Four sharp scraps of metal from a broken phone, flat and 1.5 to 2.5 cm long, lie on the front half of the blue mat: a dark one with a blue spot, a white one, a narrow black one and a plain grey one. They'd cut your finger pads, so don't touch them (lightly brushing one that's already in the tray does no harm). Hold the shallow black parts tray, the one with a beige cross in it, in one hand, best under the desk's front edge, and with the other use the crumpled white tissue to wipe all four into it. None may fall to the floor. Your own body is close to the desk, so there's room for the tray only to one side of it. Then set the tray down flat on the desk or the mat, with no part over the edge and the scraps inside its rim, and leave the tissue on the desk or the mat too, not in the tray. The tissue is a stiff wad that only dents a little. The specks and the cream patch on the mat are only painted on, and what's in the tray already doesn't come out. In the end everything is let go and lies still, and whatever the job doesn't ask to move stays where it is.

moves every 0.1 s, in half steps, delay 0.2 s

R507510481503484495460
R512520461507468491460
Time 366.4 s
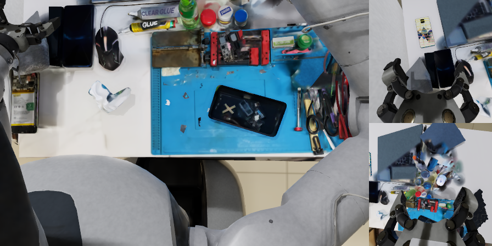C582 R514649355493582557599500513121e566624259 L393682328513561578599500484121e381673206

R522528452509466490460
R524528451509466490460
R524528449506464489460e547480431
R524528449506464489460e541474432
R526528451506466489470
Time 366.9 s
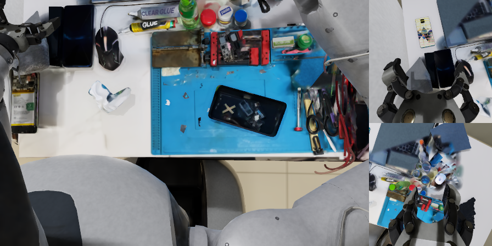C582 R516654345479579558589491544046e574623247 L393682328513561578599500484121e381673206

R524530449506466489483
R524530449506466489495
R524530449506466489500
R524530449508466488500
R523532447508464488500
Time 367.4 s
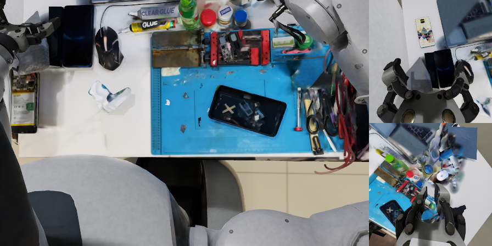C582 R520660333467577555568479570016e581617231 L393682328513561578599500484121e381673206

R523532447506464487500
R524532449504466487500
R522530450506466489500
R522530450507464491500
R521530448504464489500
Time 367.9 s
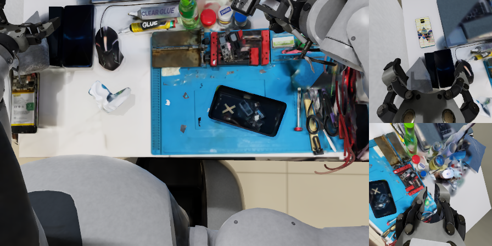C582 R524667321457576549538467586016e584611219 L393682328513561578599500484121e381673206

R524530449506466489500
R522530450506466489500
R521530448504466489500
R519528448507464491500
R522528450507464491500
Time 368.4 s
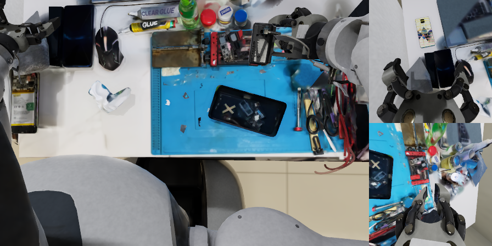C582 R528673308450578538504458591016e585605212 L393682328513561578599500484121e381673206

R521530448504466489500
R520530450506466489500
R518528450506464489500
R518528448506464489500
R518528450507464491500
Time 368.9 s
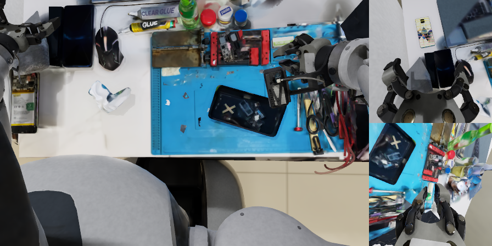C582 R532680296447581526469453583016e584601208 L393682328513561578599500484121e381673206

R519528448505464491500
R519528448504466489500
R519528448506466489500
R517528446507464491500
R517528446504464489500
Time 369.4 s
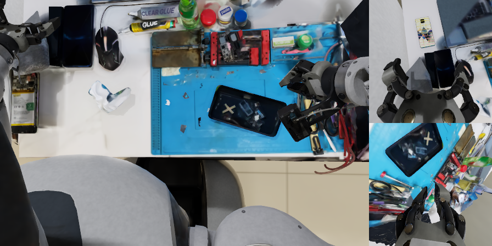C582 R536686284448584514440452563016e584598205 L393682328513561578599500484121e381673206

R516526451504466489500
R511520460505472493500
R510516466503478495500
R506510477499488496500
R503508481499490496500
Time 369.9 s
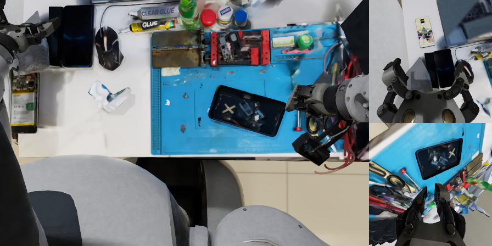C582 R540692273452587505421454541016e583595204 L393682328513561578599500484121e381673206

R503508481502488498500
R505508483502488498500
R505508483502490498500
R504506485502490498500
R506508485499492496500
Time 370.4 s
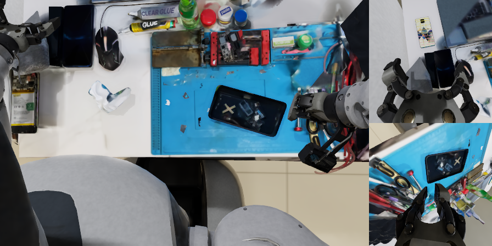C582 R541694269454589502416456532016e583594204 L393682328513561578599500484121e381673206

R504508485500492498500
R502504487502492498500
R501502492
hold
hold
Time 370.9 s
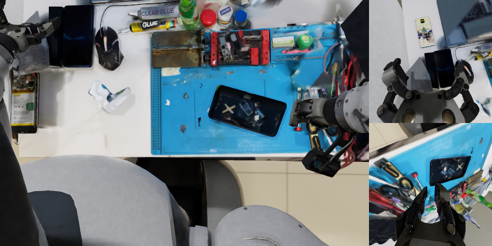C582 R541695267455590500414457527016e583593204 L393682328513561578599500484121e381673206

hold
R491522495
R483542493
R474548488
R474546490
R479540494
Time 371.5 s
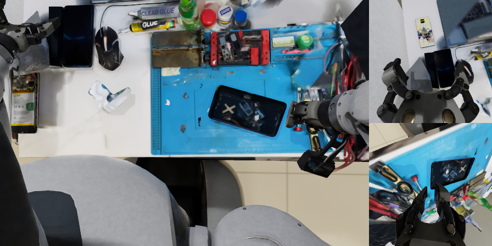C582 R539701267456590501413458527016e583595205 L393682328513561578599500484121e381673206

R483534495
R489522498
R491512497
R496508501
R496510499
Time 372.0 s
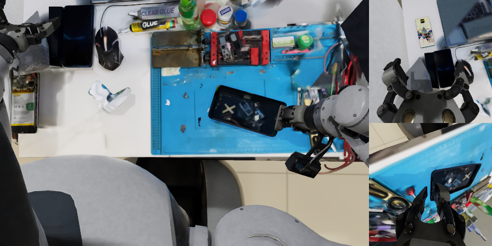C582 R536708266456590500414457527016e584599209 L393682328513561578599500484121e381673206

R498508500
R498504498
R500500500498500500484
R500500500498500500484
R502502500500500500492
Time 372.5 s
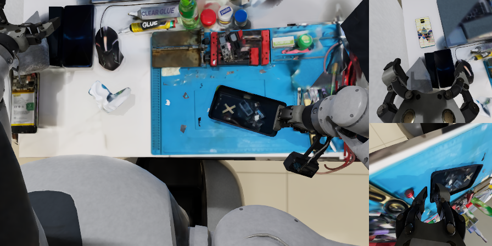C582 R535709266455589500414457527008e584600209 L393682328513561578599500484121e381673206

R504504499500500500493
R502504500500500500493
R502502500
hold
R502488500
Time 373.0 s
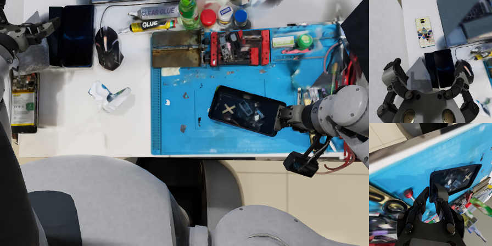C582 R535709266455589500414456526008e584600209 L393682328513561578599500484121e381673206

R502474500
R500464502
R499460504
R498474502
R498488502
R496494503
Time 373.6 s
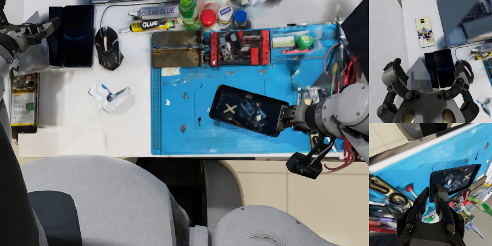C582 R536703265456590500414457527008e584597207 L393682328513561578599500484121e381673206

R496494503
R496494503
R496496501
hold
hold
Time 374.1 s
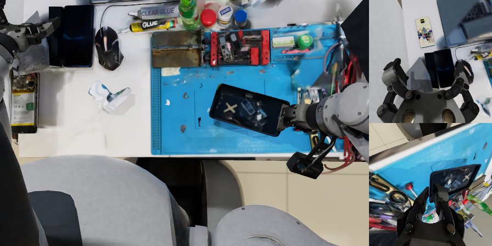C582 R535702266455589500414457527008e584597207 L393682328513561578599500484121e381673206

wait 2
L507502495498504500500e501500496
L525510480496514503500e504500487
L547518457493526505500e507498472
L565528432489536506500e511496460
L575530416489544508500e514494451
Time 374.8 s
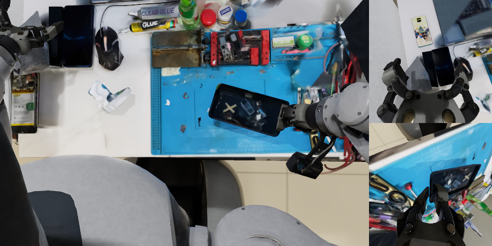C582 R535702266455589500414457527008e584597207 L397684324519564575597502474121e381673203

L577530402490548510500e515490447
L575528394490550510500e517488444
L569522393491550510500e517486446
L558514399493548509500e516484449
L547508409497544509500e514484453
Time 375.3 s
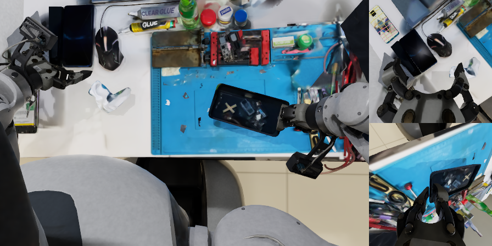C582 R535702266455589500414457527008e584597207 L416690299542572555575506434121e385670192

L536504425499536508500e513484459
L525504443499526506500e511486468
L515500467501516504500e506490479
L506500485e502494489
L503500495
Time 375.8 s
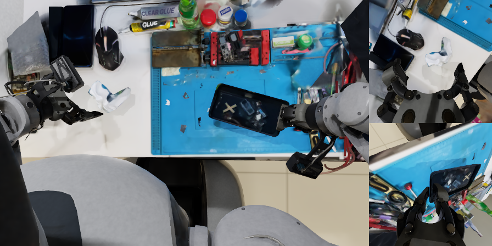C582 R535702266455589500414457527008e584597207 L424692283550576541553510416121e388668184

hold
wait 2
L514516500495498505495
L525534502491498510495
L533538502491500508492e475508522
L529536501491500508492e458508526
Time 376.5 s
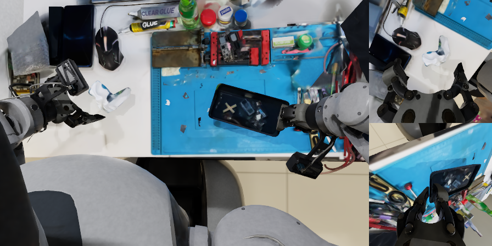C582 R535702266455589500414457527008e584597207 L426695282547579539553510416117e388668184

L514534502495502507492
L511526504498500502492
L505526503500500500492e455496510
L506522501500500498492e441496512
L500518500500502502492
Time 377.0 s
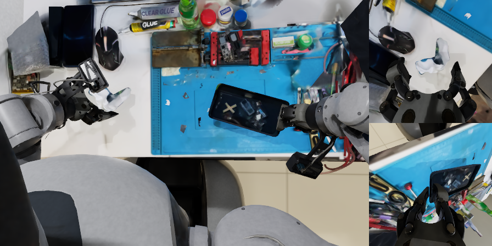C582 R535702266455589500414457527008e584597207 L431703283545582536554508416104e383669187

L502508500500502502492
L500502502500500500492e489500506
L498500502500500500492e489500506
L498500500500500500492
L500500500500500500492
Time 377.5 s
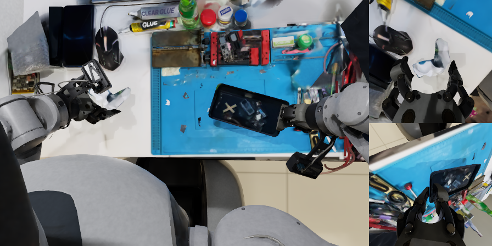C582 R535702266455589500414457527008e584597207 L431705283545582536553508415091e377668188

L500500500500500500492
L500500500500500500492
L500500500500500500492
L500500500500500500492
L500500500500500500492
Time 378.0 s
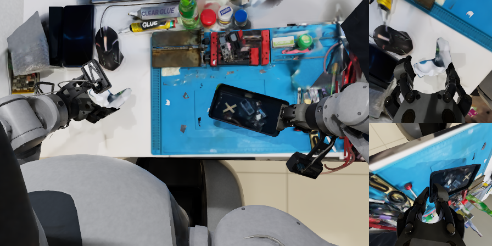C582 R535702266455589500414457527008e584597207 L431705283545582536553508415078e376668189

L500500500500500500492
L500500500500500500492
L500500500500500500495
L500500500500500500495
L500500500500500500506
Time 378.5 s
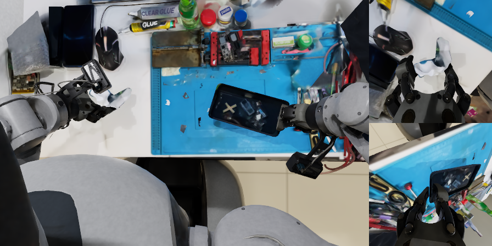C582 R535702266455589500414457527008e584597207 L431705283545582536553508415073e376668189

hold
L500486500
L500472500
L501476504e484500513
L499490504e484500511
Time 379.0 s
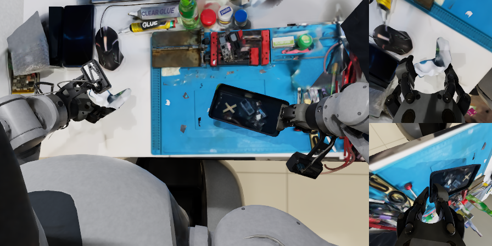C582 R535702266455589500414457527008e584597207 L431703282545582535552508415073e376668189

hold
hold
hold
L509496503502502498500e501502506
L532492509501508496500e504508522
L561486514503518491500e507516543
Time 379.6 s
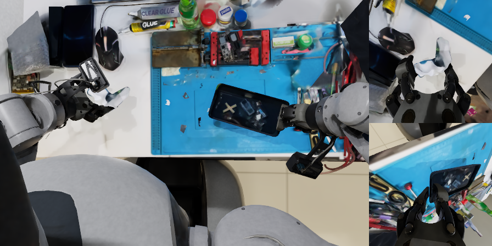C582 R535702266455589500414457527008e584597207 L431701283545582536553508415073e375669193

L589476521506528487500e513520565
L611468522507534485500e516520582
L625460519507540485500e519518600
L634454510510548488500e520510616
L633452504513552492500e522500626
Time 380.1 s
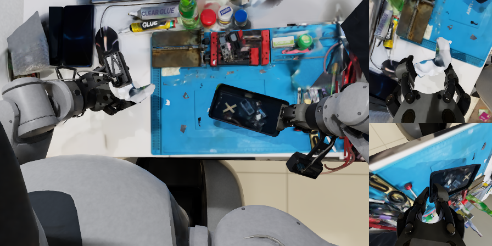C582 R535702266455589500414457527008e584597207 L455695287562574525530506405073e377671208

L625456493513556496500e525488634
L611462487514556502500e525474636
L593472484516554509500e525462634
L572482484515552516500e526450627
L551494489516548520500e526440617
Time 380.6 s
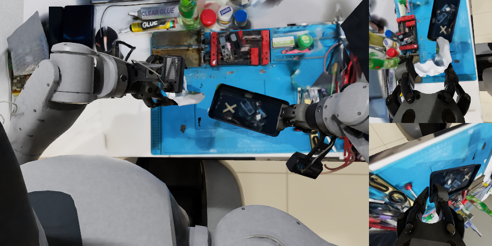C582 R535702266455589500414457527008e584597207 L484685283570572499482516403072e383668239

L532502499516540522500e522434604
L517506507514534522500e519434588
L504508513514528522500e518436572
L497508519512520520500e514444556
L495506517509514515500e511458539
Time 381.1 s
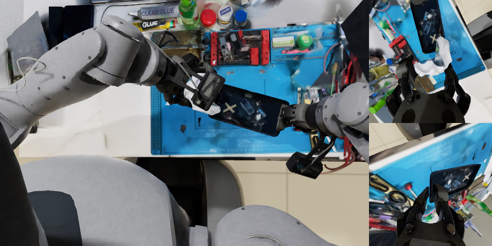C582 R535702266455589500414457527008e584597207 L492686282553584486447519417072e388654263

L496504513506508509500e506474521
L499502506e504490510
hold
hold
hold
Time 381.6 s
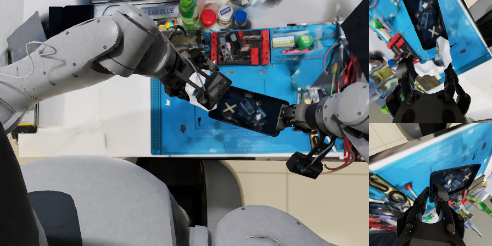C582 R535702266455589500414457527008e583595206 L491687285546588486441518422072e389646271

hold
R501500469500494500492 L488506500498508500500
R500500439500490502492 L474514500494516499500
R502504427498490500492 L468518505494514499500
R503504424498490500492 L458522517499516504500
R503504422498488500492 L459520511497518505500e474384551
R503504424496490501492 L458520515499516504500
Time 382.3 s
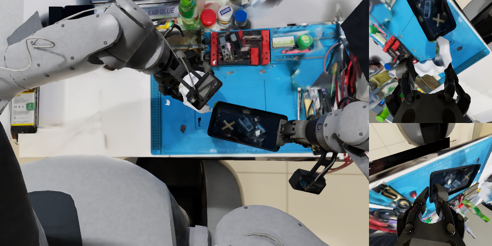C582 R534702254454589497413455519008e582590203 L487689283546585475432516428072e384635276

R502506427496490503492 L458522517499516504500
R501508425498488502492 L461522509494518503500e510414523
R501510425498490500492 L462520513497518505500e517424517
R501510425498490500492 L462520513499518504500
R501512423498490502492 L465522508496518503500
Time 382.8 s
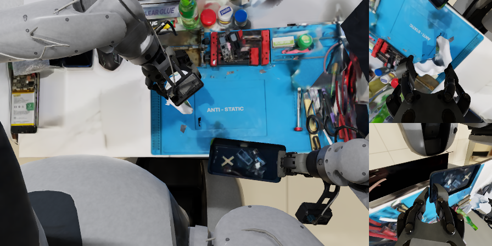C582 R535704234453588491412454508008e579582200 L478693284539584462420511441072e383614284

R500512427496490503492 L468520505494516501500e519474505
R500534451496494501492 L468522505496518501500
R500558474e521538537 L465526506498522502500
R498572486e528558544 L468526503498522502500e531482503
R496574489 L473528498498520500500e539474503
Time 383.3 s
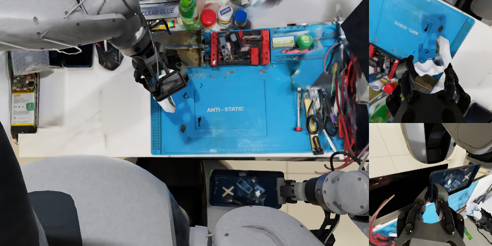C582 R535710223453588488412453504008e579582202 L470698285532582454411509454072e387608285

R495548495 L479518506502514502500
R492544499498502502492 L483520505503510504500
R492554503500506500492 L488522502500510502500
R480538516500520500492 L492526499500508500500e530492499
R470514523498532502492 L496528499e530492499
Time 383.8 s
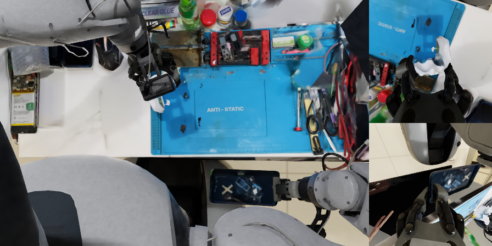C582 R535725223453588489412454505008e583593208 L466703285526582449406508466072e393605285

R464502524500530502492 L504518485
R460500517500522500492 L513510467
R450500506498512502492 L522504452
R445500501 L524502449498504500500e526484498
R463500498 L524502449498504500506e534480496
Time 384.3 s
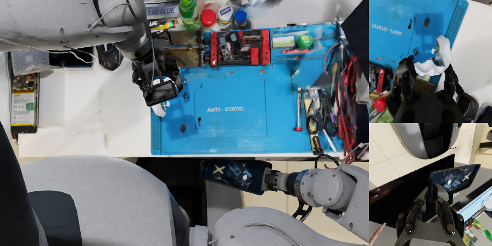C582 R526726228452588499415454525008e584598209 L468706281526583450406509467071e398604285

R484498499 L519502454
L521502456500504502500
L524502451
L524502451500504500500
L522502450e528492495
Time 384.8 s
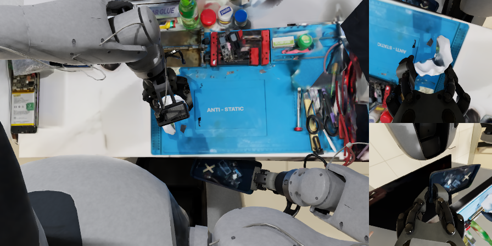C582 R522726228451587499416453525008e584600210 L475706270524583449405508469071e403601284

L524502453498504498500e530492495
L516504465
L516502475
Re500498510 L509502482
Re500498510 L509502482500504500500
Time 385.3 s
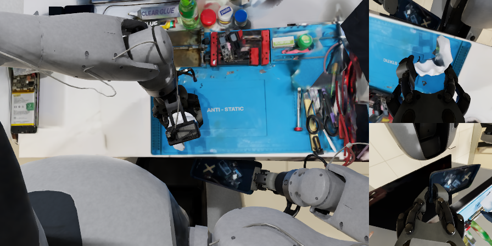C582 R522726228451587499415453525008e584600210 L480706261524582449405509470071e408601283

L509502482
L511502482
L507502485
L507502483
L509502482
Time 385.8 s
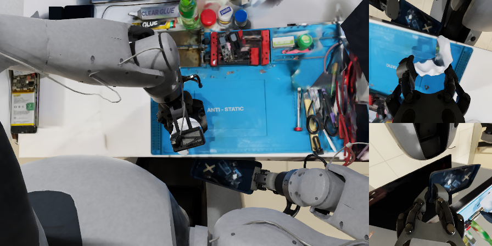C582 R522726228451587499416453525008e584600211 L482706259523583449405509471071e410601283

L509502482
L504502487
L501502492
L499502494
L499502494
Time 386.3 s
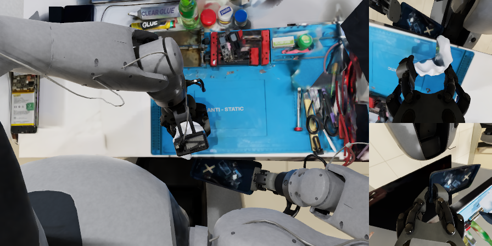C582 R522726228451587499416453525008e584600211 L484706257523583449405509471071e411601283

L499500494
L499500494
hold
hold
hold
R490500500 L512500490500502500500
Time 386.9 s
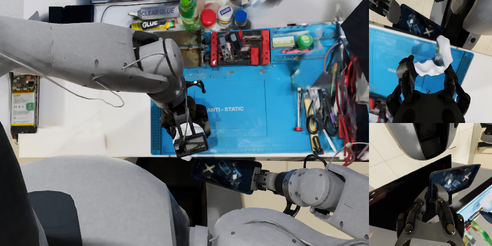C582 R522726228451587499416453525008e584600211 L484706256523582448404509472071e412601282

R478500500 L525500480500504500500
R482500499 L532502474
R494500499 L530502477500504500500
L528502475500506500500
L527502471
L523502468500504500500
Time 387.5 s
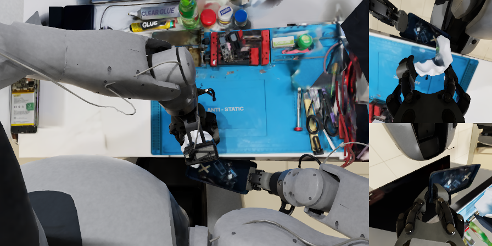C582 R519726228451587499416452525008e584601212 L490706251521582447404509475071e416603281

L516502465500506500500
L512502461e508520497
L509502460500506502500e504522497
L506500454
L505500457
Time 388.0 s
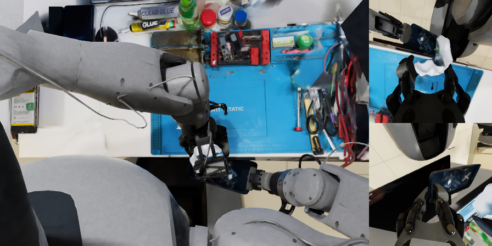C582 R519726228451587499416453525008e584601212 L495706243520582447403509478070e420605279

L502502455498504500500
L503500459
L502478477
L501458496e483486509
L494462538e470486513
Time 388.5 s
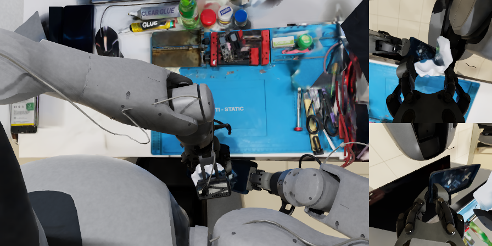C582 R519726228451587499416453525008e584601212 L495705232517582445402508480070e421607279

L488476563502496498500
L486488571502494500500
L484490572
L481494576502496500500
L479496581504494499500
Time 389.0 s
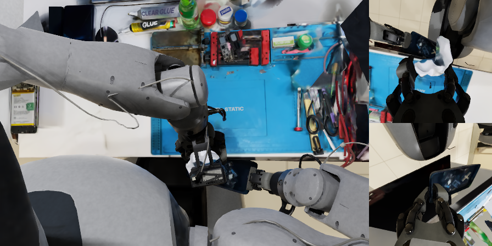C582 R519726228451587499416453525008e584601212 L492700244518582445402508479070e415604281

L486496551e498472500
L486500551502496500500e502472500
L479504565
L475506581504494501500
L486502551
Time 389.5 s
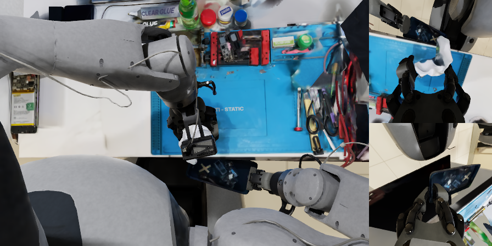C582 R519726228451587499416453525008e584601212 L487700260520582446403508476070e412601282

L484502549
L480502560500496500500e502490500
L476506573502494500500e504492499
L483504554
L487502543502498500500
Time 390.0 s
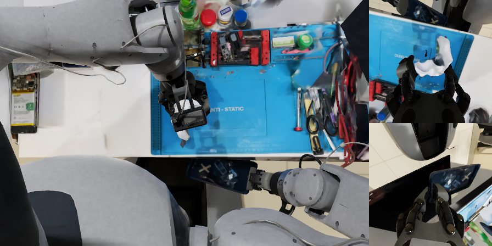C582 R519726228451587499416453525008e584601212 L482701272522582447404508473070e411601283

L490502538
L490504538502496500500
L493502532
L492500526
L494500521
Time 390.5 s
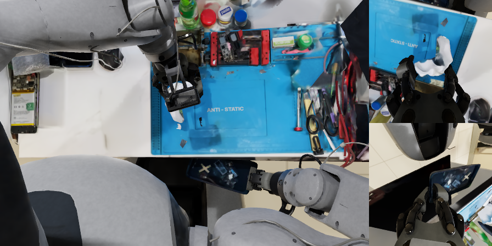C582 R519726228451587499416453525008e584601212 L479702280523582448405508471070e411601283

L495500517e510496496
L497500519e510496496
L497498521
L497498521
L498498513500498500500
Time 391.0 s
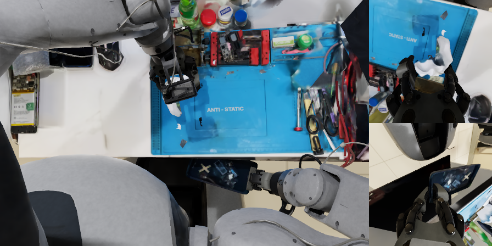C582 R519726228451587499416453525008e584601212 L478702284523582448405508471070e412602282

L499498508
Re500498510 L501498504
Re500498510 L501498504
L501498504
L501498504
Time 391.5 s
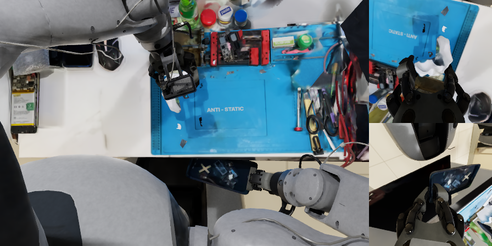C582 R519726228451587498415453525008e584601212 L477702285523582448405508471070e412602282

hold
hold
hold
hold
hold
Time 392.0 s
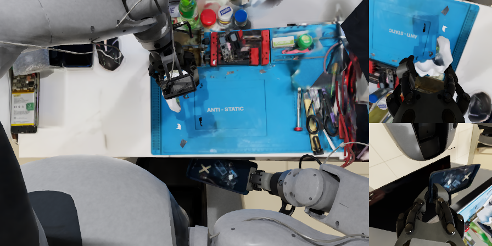C582 R519726228451587499416453525008e584601213 L477702286524582448405508470070e412602282

hold
L500502500501504494490
L500504500502508487490
L498508500502510487486
L498510498502510487493
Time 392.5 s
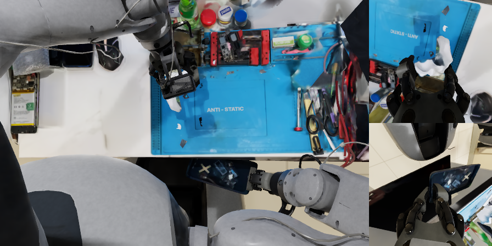C582 R519726228451587499416453525008e584601213 L478702286526581448405513473069e411602283

L498514498501506492493
L497516496500502498493
L500518498
L500518498e494524501
L504514485e488518502
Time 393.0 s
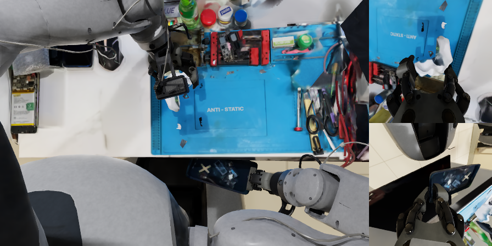C582 R519726228451587499416453525008e584601213 L478705286528580448404519477069e410604283

L511508470
L512504461
L506504466
L503504473
L501504484
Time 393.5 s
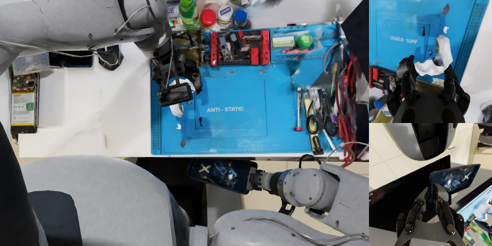C582 R519726228451587499416453525008e584601213 L480706282529580448405519477069e409606283

L502504486
L501504484
L503504481
L501504482
L501504482
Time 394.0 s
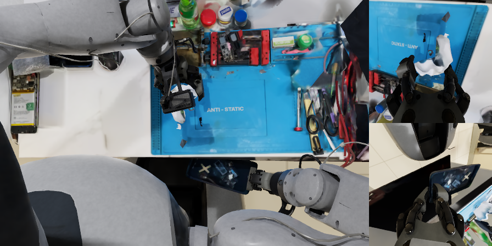C582 R519726228451587499416453525008e584601213 L481706278529580448405519477069e408606283

L500504486
L499504492
L497504496
L497504496
L497504496
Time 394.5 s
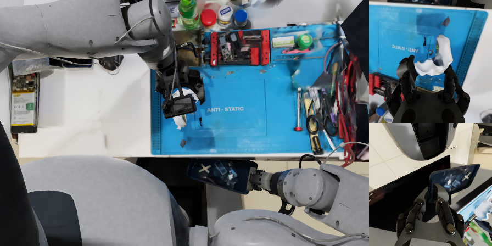C582 R519726228451587499416453525008e584601213 L481706276529580447405519477069e408605283

L497504496
L497504496
L497502496
L497502496
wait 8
L504502485
L507502472
L510502462
L510502462
L510502462
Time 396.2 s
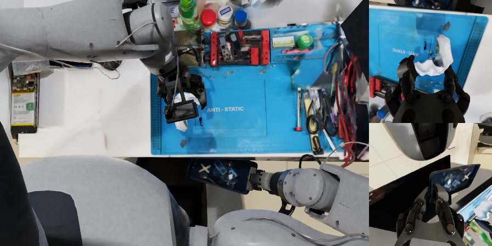C582 R519726228451587499416453525008e584601213 L483707272529580448405519477068e408605283

L512502461
L511500460
L511500460
L511502460
L511502460
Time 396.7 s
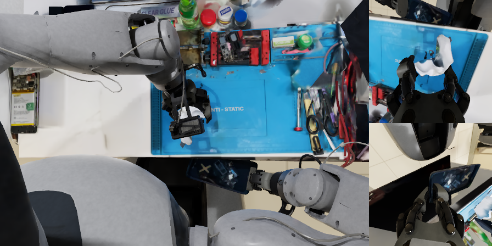C582 R519726228451587499416453525008e584601213 L486707264528581448404519477068e409605283

L511502458
L511500458
L513500457
L513502459
L513502459
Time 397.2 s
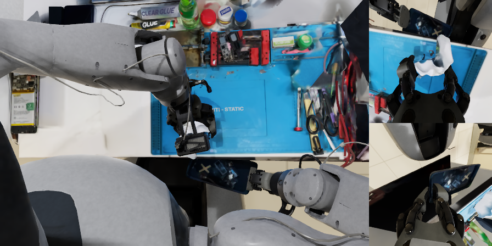C582 R519726228451587499416453525008e584601213 L489707254528581448404519477068e410606283

L511502460
L511502458e502518498
L511502460e500520498
L511500460
L511500460
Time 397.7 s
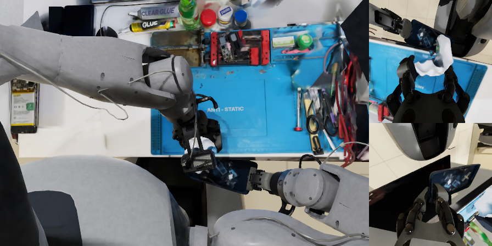C582 R519726228451587499416453525008e584601213 L492707247528581448404519477068e412608282

L511500458
L511502460
L511502460
L511500460e503522495
L506480475e492508501
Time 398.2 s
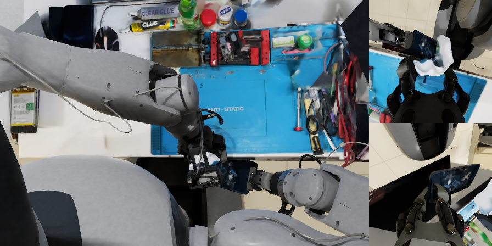C582 R519726228451587499416453525008e584601213 L495707238528581448404519477068e413610282

L503456493
L492460534500496498490
L478476561500494498490
L471488570500494500490
L469494566500494500490
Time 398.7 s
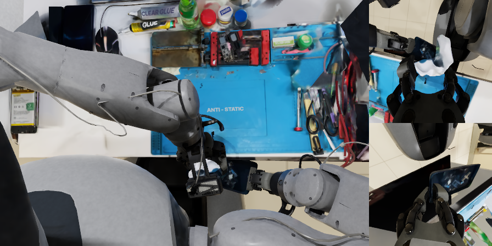C582 R519726228451587499416453525008e584601213 L493701239528580447404518477068e409608283

L465496567502494498490
L461498568502494500490e469468507
L458500564502492500490e472466505
L454504563502492500490
L457504554502494500490
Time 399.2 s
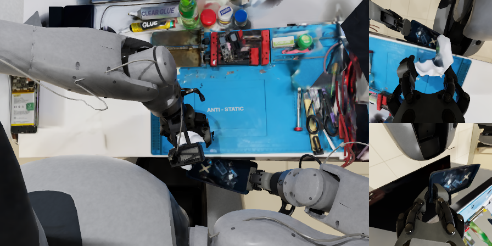C582 R519726228451587499416453525008e584601213 L484701254531580448406518473068e401604285

L475502535
L483500531500496498490
L481500532e492482499
L479502532502496500490e494480499
L482500527
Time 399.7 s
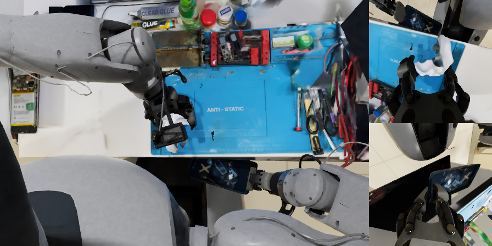C582 R519726228451587499416453525008e584601213 L475702263532580449406518470068e395601285

L489496520500496498490
L493498519
L493498517
L493498517
L493498517
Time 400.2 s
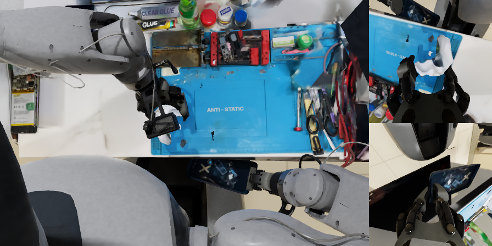C582 R519726228451587499416453525008e584601213 L472702266533580449407518469068e393599285

L495498517502496500490e502486500
L498498513e504486499
L499496508
L503496504
L505496503
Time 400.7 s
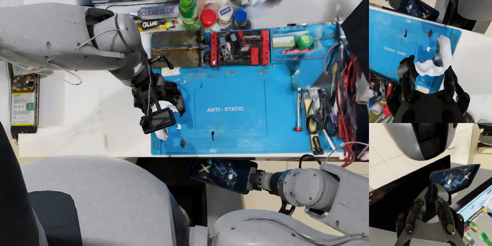C582 R519726228451587499416453525008e584601213 L470703269533580450407518467068e393598285

L505496503
L505496503
L503496504
L502498502
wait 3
L507500481502488500490
L512502461502474502490
L511500445500470502490
L513500445500470502490
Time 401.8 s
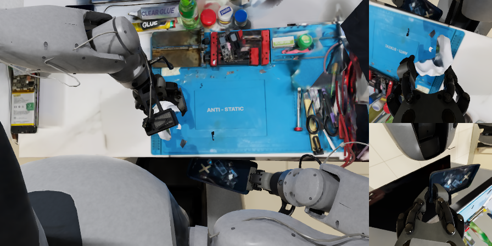C582 R519726228451587499416453525008e584601213 L472703266538581456411519458068e391598285

L513500443501470504490
L513500443501470504490
L505508461498484500490
L499516480
L497522496
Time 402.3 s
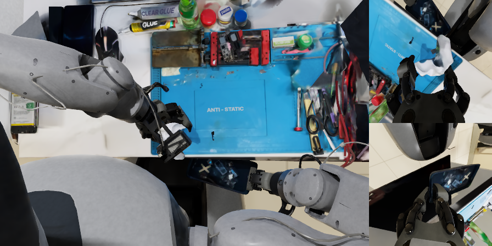C582 R519726228451587499416453525008e584601213 L475703255546583468424518438067e387599285

L498522498
L509514494
L521506492
L527506491
L527506491e518522501
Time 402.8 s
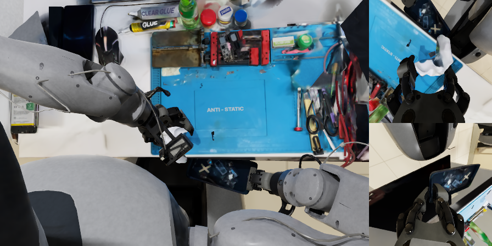C582 R519726228451587499416453525008e584601213 L478706255546582467424518438067e389603285

L523506492e516520499
L519506493
L515506493
L507506495
L505506495
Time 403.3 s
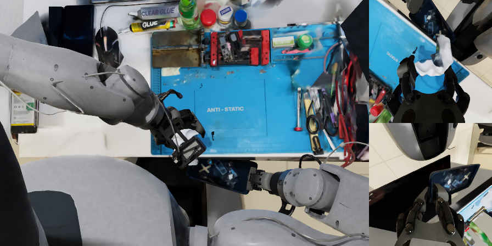C582 R519726228451587499416453525008e584601213 L484706254547582467424518437067e393605285

L508506497
L511506496
L511506496
L505506495
L499506496
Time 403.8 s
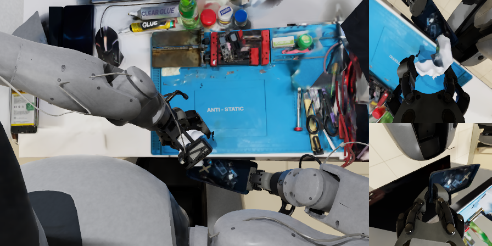C582 R519726228451587499416453525008e584601213 L487706253547582467424518437067e396606285

L497504496
L497504496
L495506497
L495506497
L495504497
L497504496
L497504496
L495504497
L495504497
L495504497
L495504497
L495504497
L501504494500516502490
L503504491500532502490
L505504493502536502490
L506504497502534502490
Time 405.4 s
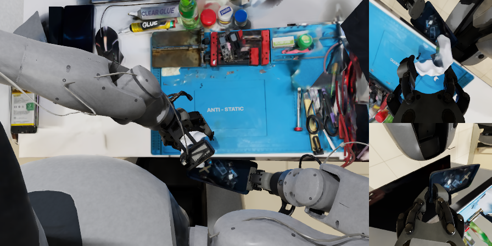C582 R519726228451587499416453525008e584601213 L488706252542582462417518446067e399606285

L507504493502530502490
L509504490502528502490
L509504482500520500490e521514494
L508504478500514500490e515516495
L509504470500510500490
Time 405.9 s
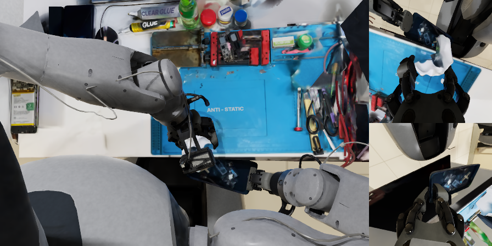C582 R519726228451587499416453525008e584601213 L490706249531583454407518469067e408606283

L508504466500510502490
L508504466500510502490
L509504468500512502490
L509504468498512500490
L508504466498510500490e515520493
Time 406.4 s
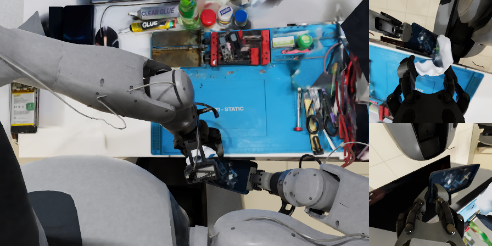C582 R519726228451587499416453525008e584601213 L493706243527583452404518477067e412608282

L508504466500510502490e513520494
L510504464500510502490
L504480477498506500490
L499456494
L483464529500488500490
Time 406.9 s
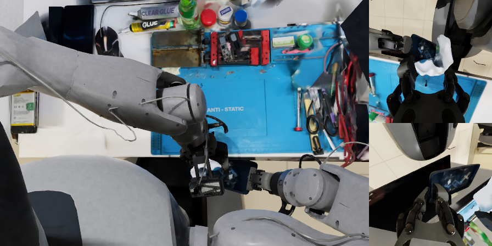C582 R519726228451587499416453525008e584601213 L495706235523583449403517484067e414609281

L466486552502476500490
L467498546502478500490
L465498543500480500490
L460498549500474500490
L462502551500476500490
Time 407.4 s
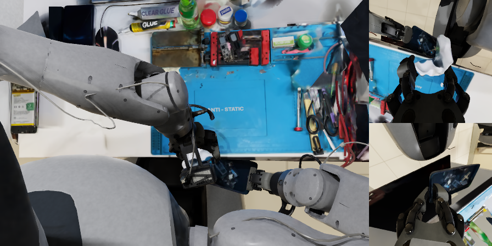C582 R519726228451587499416453525008e584601213 L489702244531583453406518470067e404606284

L461502547500478500490
L464500549500476500490
L463500547500476500490
L480498526500488500490
L483500521500490500490
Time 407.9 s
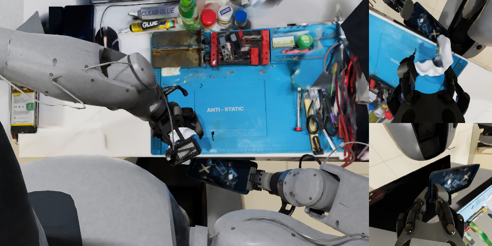C582 R519726228451587499416453525008e584601213 L479703257540583462416518449067e391604285

L484498523500488498490
L482500525500488500490
L485498519500492500490
L489498516500492500490
L490498514500494500490
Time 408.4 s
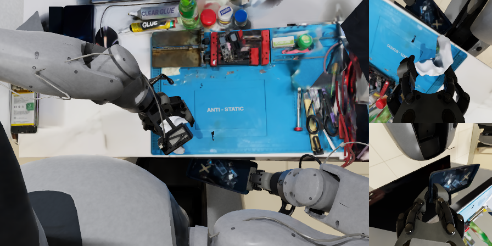C582 R519726228451587499416453525008e584601213 L476703262543583465420518443067e385603285

L492498514500494500490
L492498514500494498490
L492498514500494498490
L493498509
L498498502
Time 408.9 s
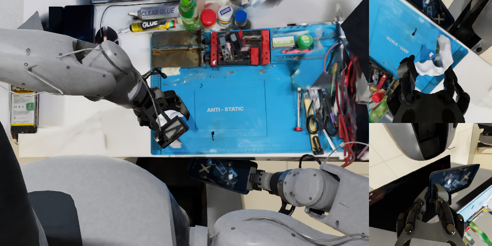C582 R519726228451587499416453525008e584601213 L473703265545583467423518439067e382603285

hold
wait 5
R508500499 L500504502
R518500499 L500510502
R528500499 L500516500
R528502497 L499518496
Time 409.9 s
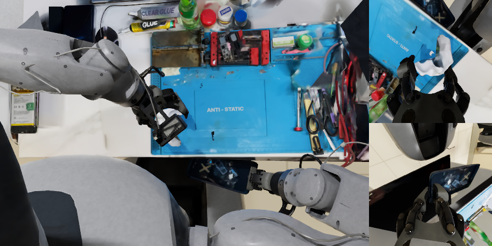C582 R520726229450587499416452525008e584600213 L473703266546583467423518438067e381603285

R528502497 L499516496
R526500498 L502516498
R528500497 L515512493
R526500498 L529506489
R528502497 L532504486
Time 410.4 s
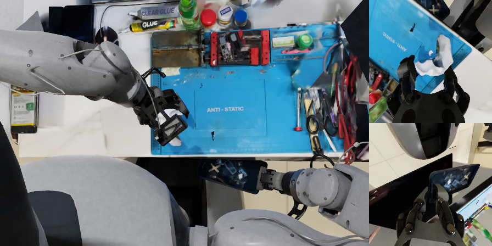C582 R527726229451587499416452525008e584597212 L475706265546582467424518438067e384606285

R526502498 L532504486500502502490
R518502497 L534506486
R506500497 L534506484
R499500496 L532506484498502500490
R499500496 L532506484
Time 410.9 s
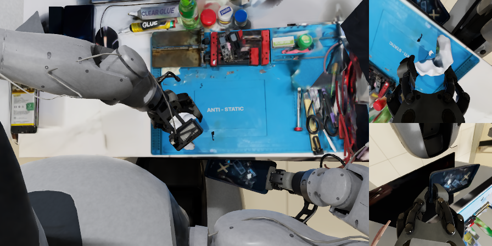C582 R531726229451587499415453525008e584596212 L483706262546583467423518439067e390607285

L532504484500502502490
L532504484
L532506484498506502490e530520495
L532506484498510500490e530522495
L528506485500520500490
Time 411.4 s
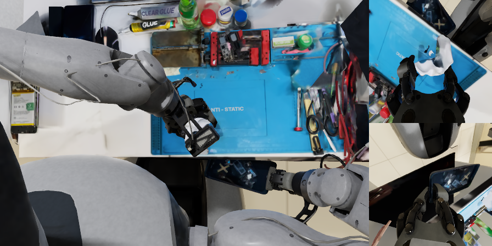C582 R531726228451587499415453525008e584596212 L491706259544583466421518441067e398609285

L522506486500530502490
L522506486500534502490
L522506486500536500490
L521506480500536500490
L520506476500534502490
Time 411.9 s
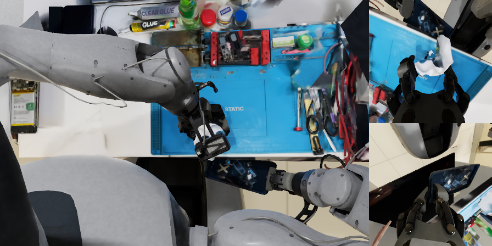C582 R531726228451587499416453525008e584596212 L498706256533582454408518466067e410611282

L519506470500528502490
L517506469502522502490
L512506465500514502490
L510506464500508502490
L508506462
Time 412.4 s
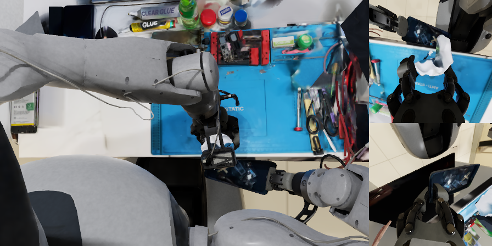C582 R531726228451587499416453525008e584596212 L503706249524583449403518485067e420612279

Re500496510 L507506458500504502490
Re500496510 L508504454
L508504454498506500490
L507504456498506500490
L507506458
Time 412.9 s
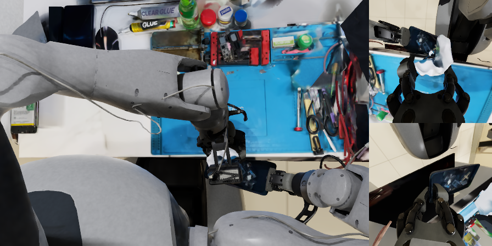C582 R531726228451587498416453525008e584596213 L506706242522583449403518487067e424612277

L503484471
L499462484
L483466519500498500490
L463482545500494500490
L453496559500492502490
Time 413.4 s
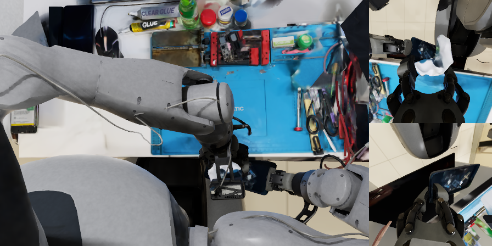C582 R531726228451587499416453525008e584596213 L505702237521583448402518489067e423611277

L451502557500492500490
L462502541500494500490
L462502541500492502490e473474511
L464502541500494500490e475472508
L461504545502494502490
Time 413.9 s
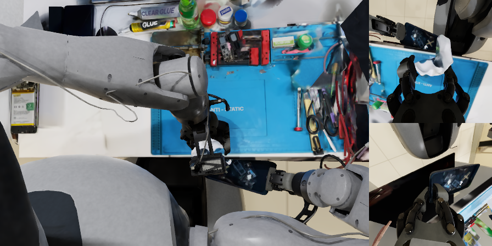C582 R531726228451587499416453525008e584596214 L495701249525582449403518482067e413607282

L478502524
L483502517500496500490
L483502519
L480502524e494482501
L487500518500496500490e498480500
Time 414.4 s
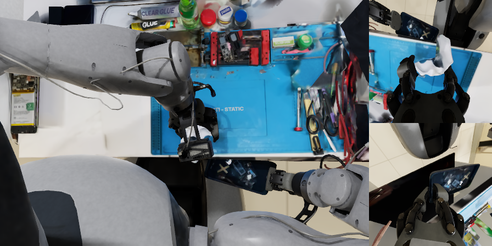C582 R531726228451587499416453525008e584596214 L488702256526583450404518479067e408603283

L487502516
L490502510
L490500510
L492500512
L490502512500498500490
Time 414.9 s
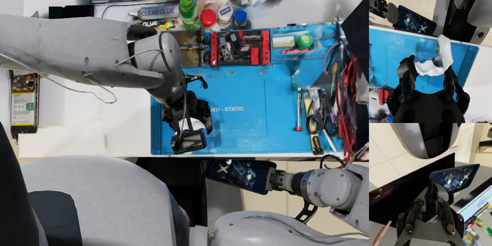C582 R531726228451587499416453525008e584596214 L486702260527583451404518477067e407601284

L493502509
L497500505e506488499
Le508488499
hold
hold
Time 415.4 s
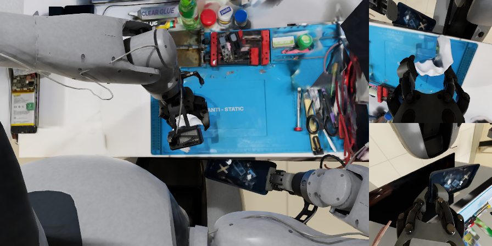C582 R531726228451587499416453525008e584596214 L484702262528583451405518476067e406600284

hold
R508500486500484500492 L477504506
R513500471500468500493 L452508516
R519494468500466498493 L441512524
R517488471500470498492 L445510524
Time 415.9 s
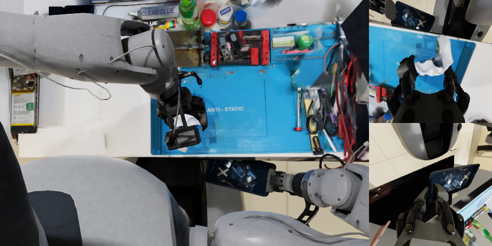C582 R532726225451587493413452515008e583594214 L480703263528583451404518477067e404599284

R509462482500484500492 L464514514
R503440493 L479520510
R502428500 L492514501500498500522
R504428499 L496506503500498500522
R501434508e471426511 L500500500500500500515
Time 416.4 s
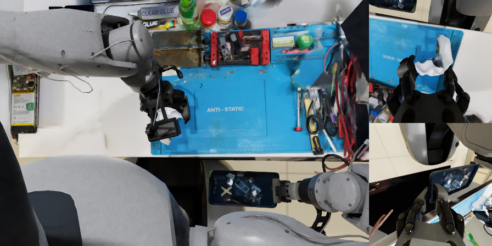C582 R534716222452587487412452504008e581585214 L472706266527583451404518476072e399599285

R503442518e470436513
R499466541 L495484509
R496488560499500496493 L491466518
R493498556 L493468519
R491500556 L495468517
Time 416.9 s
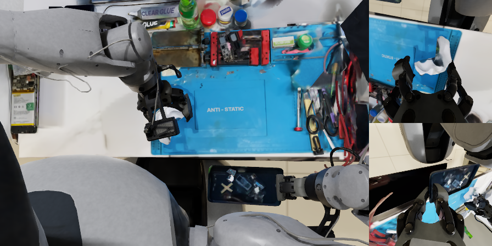C582 R534704229453588487411454505008e577574215 L471703267527583451404517476087e398597285

R491500564 L491460516e495462495
R492500558502502500492 L493466517e499464494
R489500557 L491460518
R490500563 L491448516
R490500559 L495452517
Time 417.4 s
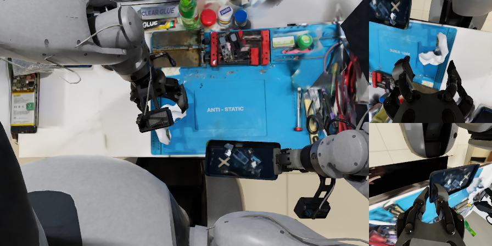C582 R532704242454588487411455506008e579580215 L469695270527583451404517477087e396589284

R490502548 L496456513
R493502540500502500492 L494456511
R492500538 L496458513e502460487
R493500532 L497466509e508462488
R494502523 L495478507
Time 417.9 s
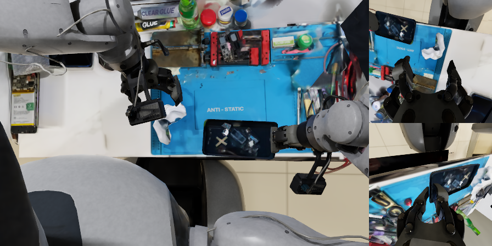C582 R531704254454588488411455506008e582588215 L468683274528582451405518476087e393582282

R496508513 L499490504
R499514506
R500514502
R498514500 Le513486494
R498514498 Le515484493
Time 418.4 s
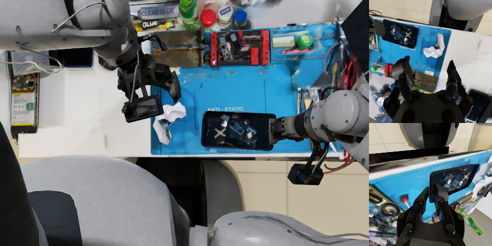C582 R530706258454588489411454506008e583593216 L467681274528583451404518477087e394578281

R500514498
R500512500
R500506500
hold
hold
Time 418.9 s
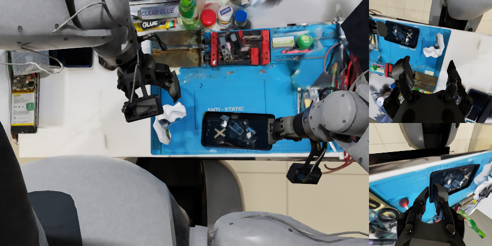C582 R530709258454588488411454506008e584595216 L467681275527583451404518476087e396576280

hold
hold
hold
R500502500500502500514
R500502500500502500509
R502502498500500500507
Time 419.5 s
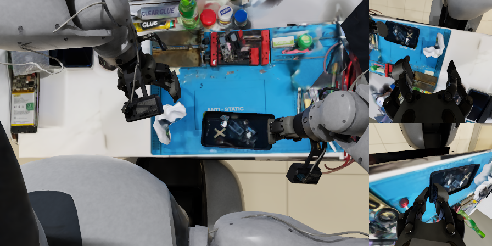C582 R530709258454588489411454506010e584595216 L467681275527583451404518476087e396576280

hold
hold
hold
R509484503
R517466505
R524450508500500498523
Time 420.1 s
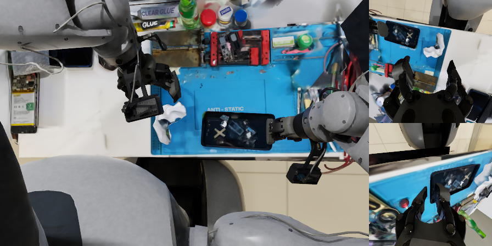C582 R530708258453588489412454507017e583593216 L467681275527583451404518476087e396576280

R526444508500500498523
R526436508502500498514
R528428509
R519456505
R509484505
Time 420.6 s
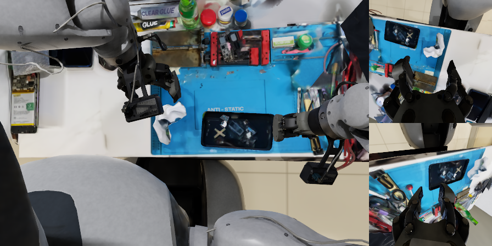C582 R536694259453588488412454507039e581583214 L467681275527583451404518476087e396576280

R498498500
hold
hold
hold
hold
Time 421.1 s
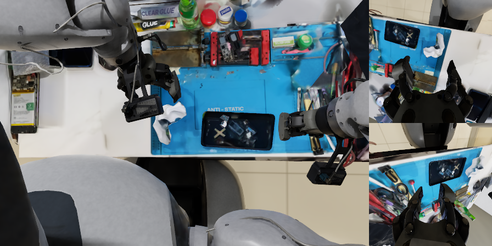C582 R537692260454588489411455507039e579579213 L467681275527583451404518476087e396576280

hold
hold
hold
hold
hold
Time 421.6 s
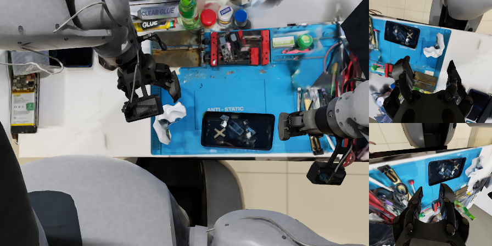C582 R537692260454588489411455507039e579579213 L467681275527583451404518476087e396576280

hold
hold
hold
hold
hold
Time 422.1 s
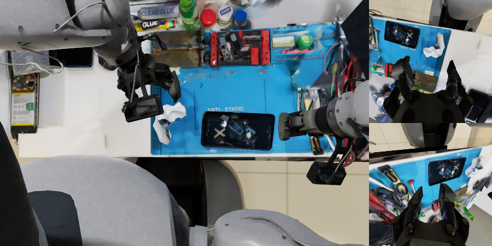C582 R537692260454588489411455507039e579579213 L467681275527583451404518476087e396576280

done
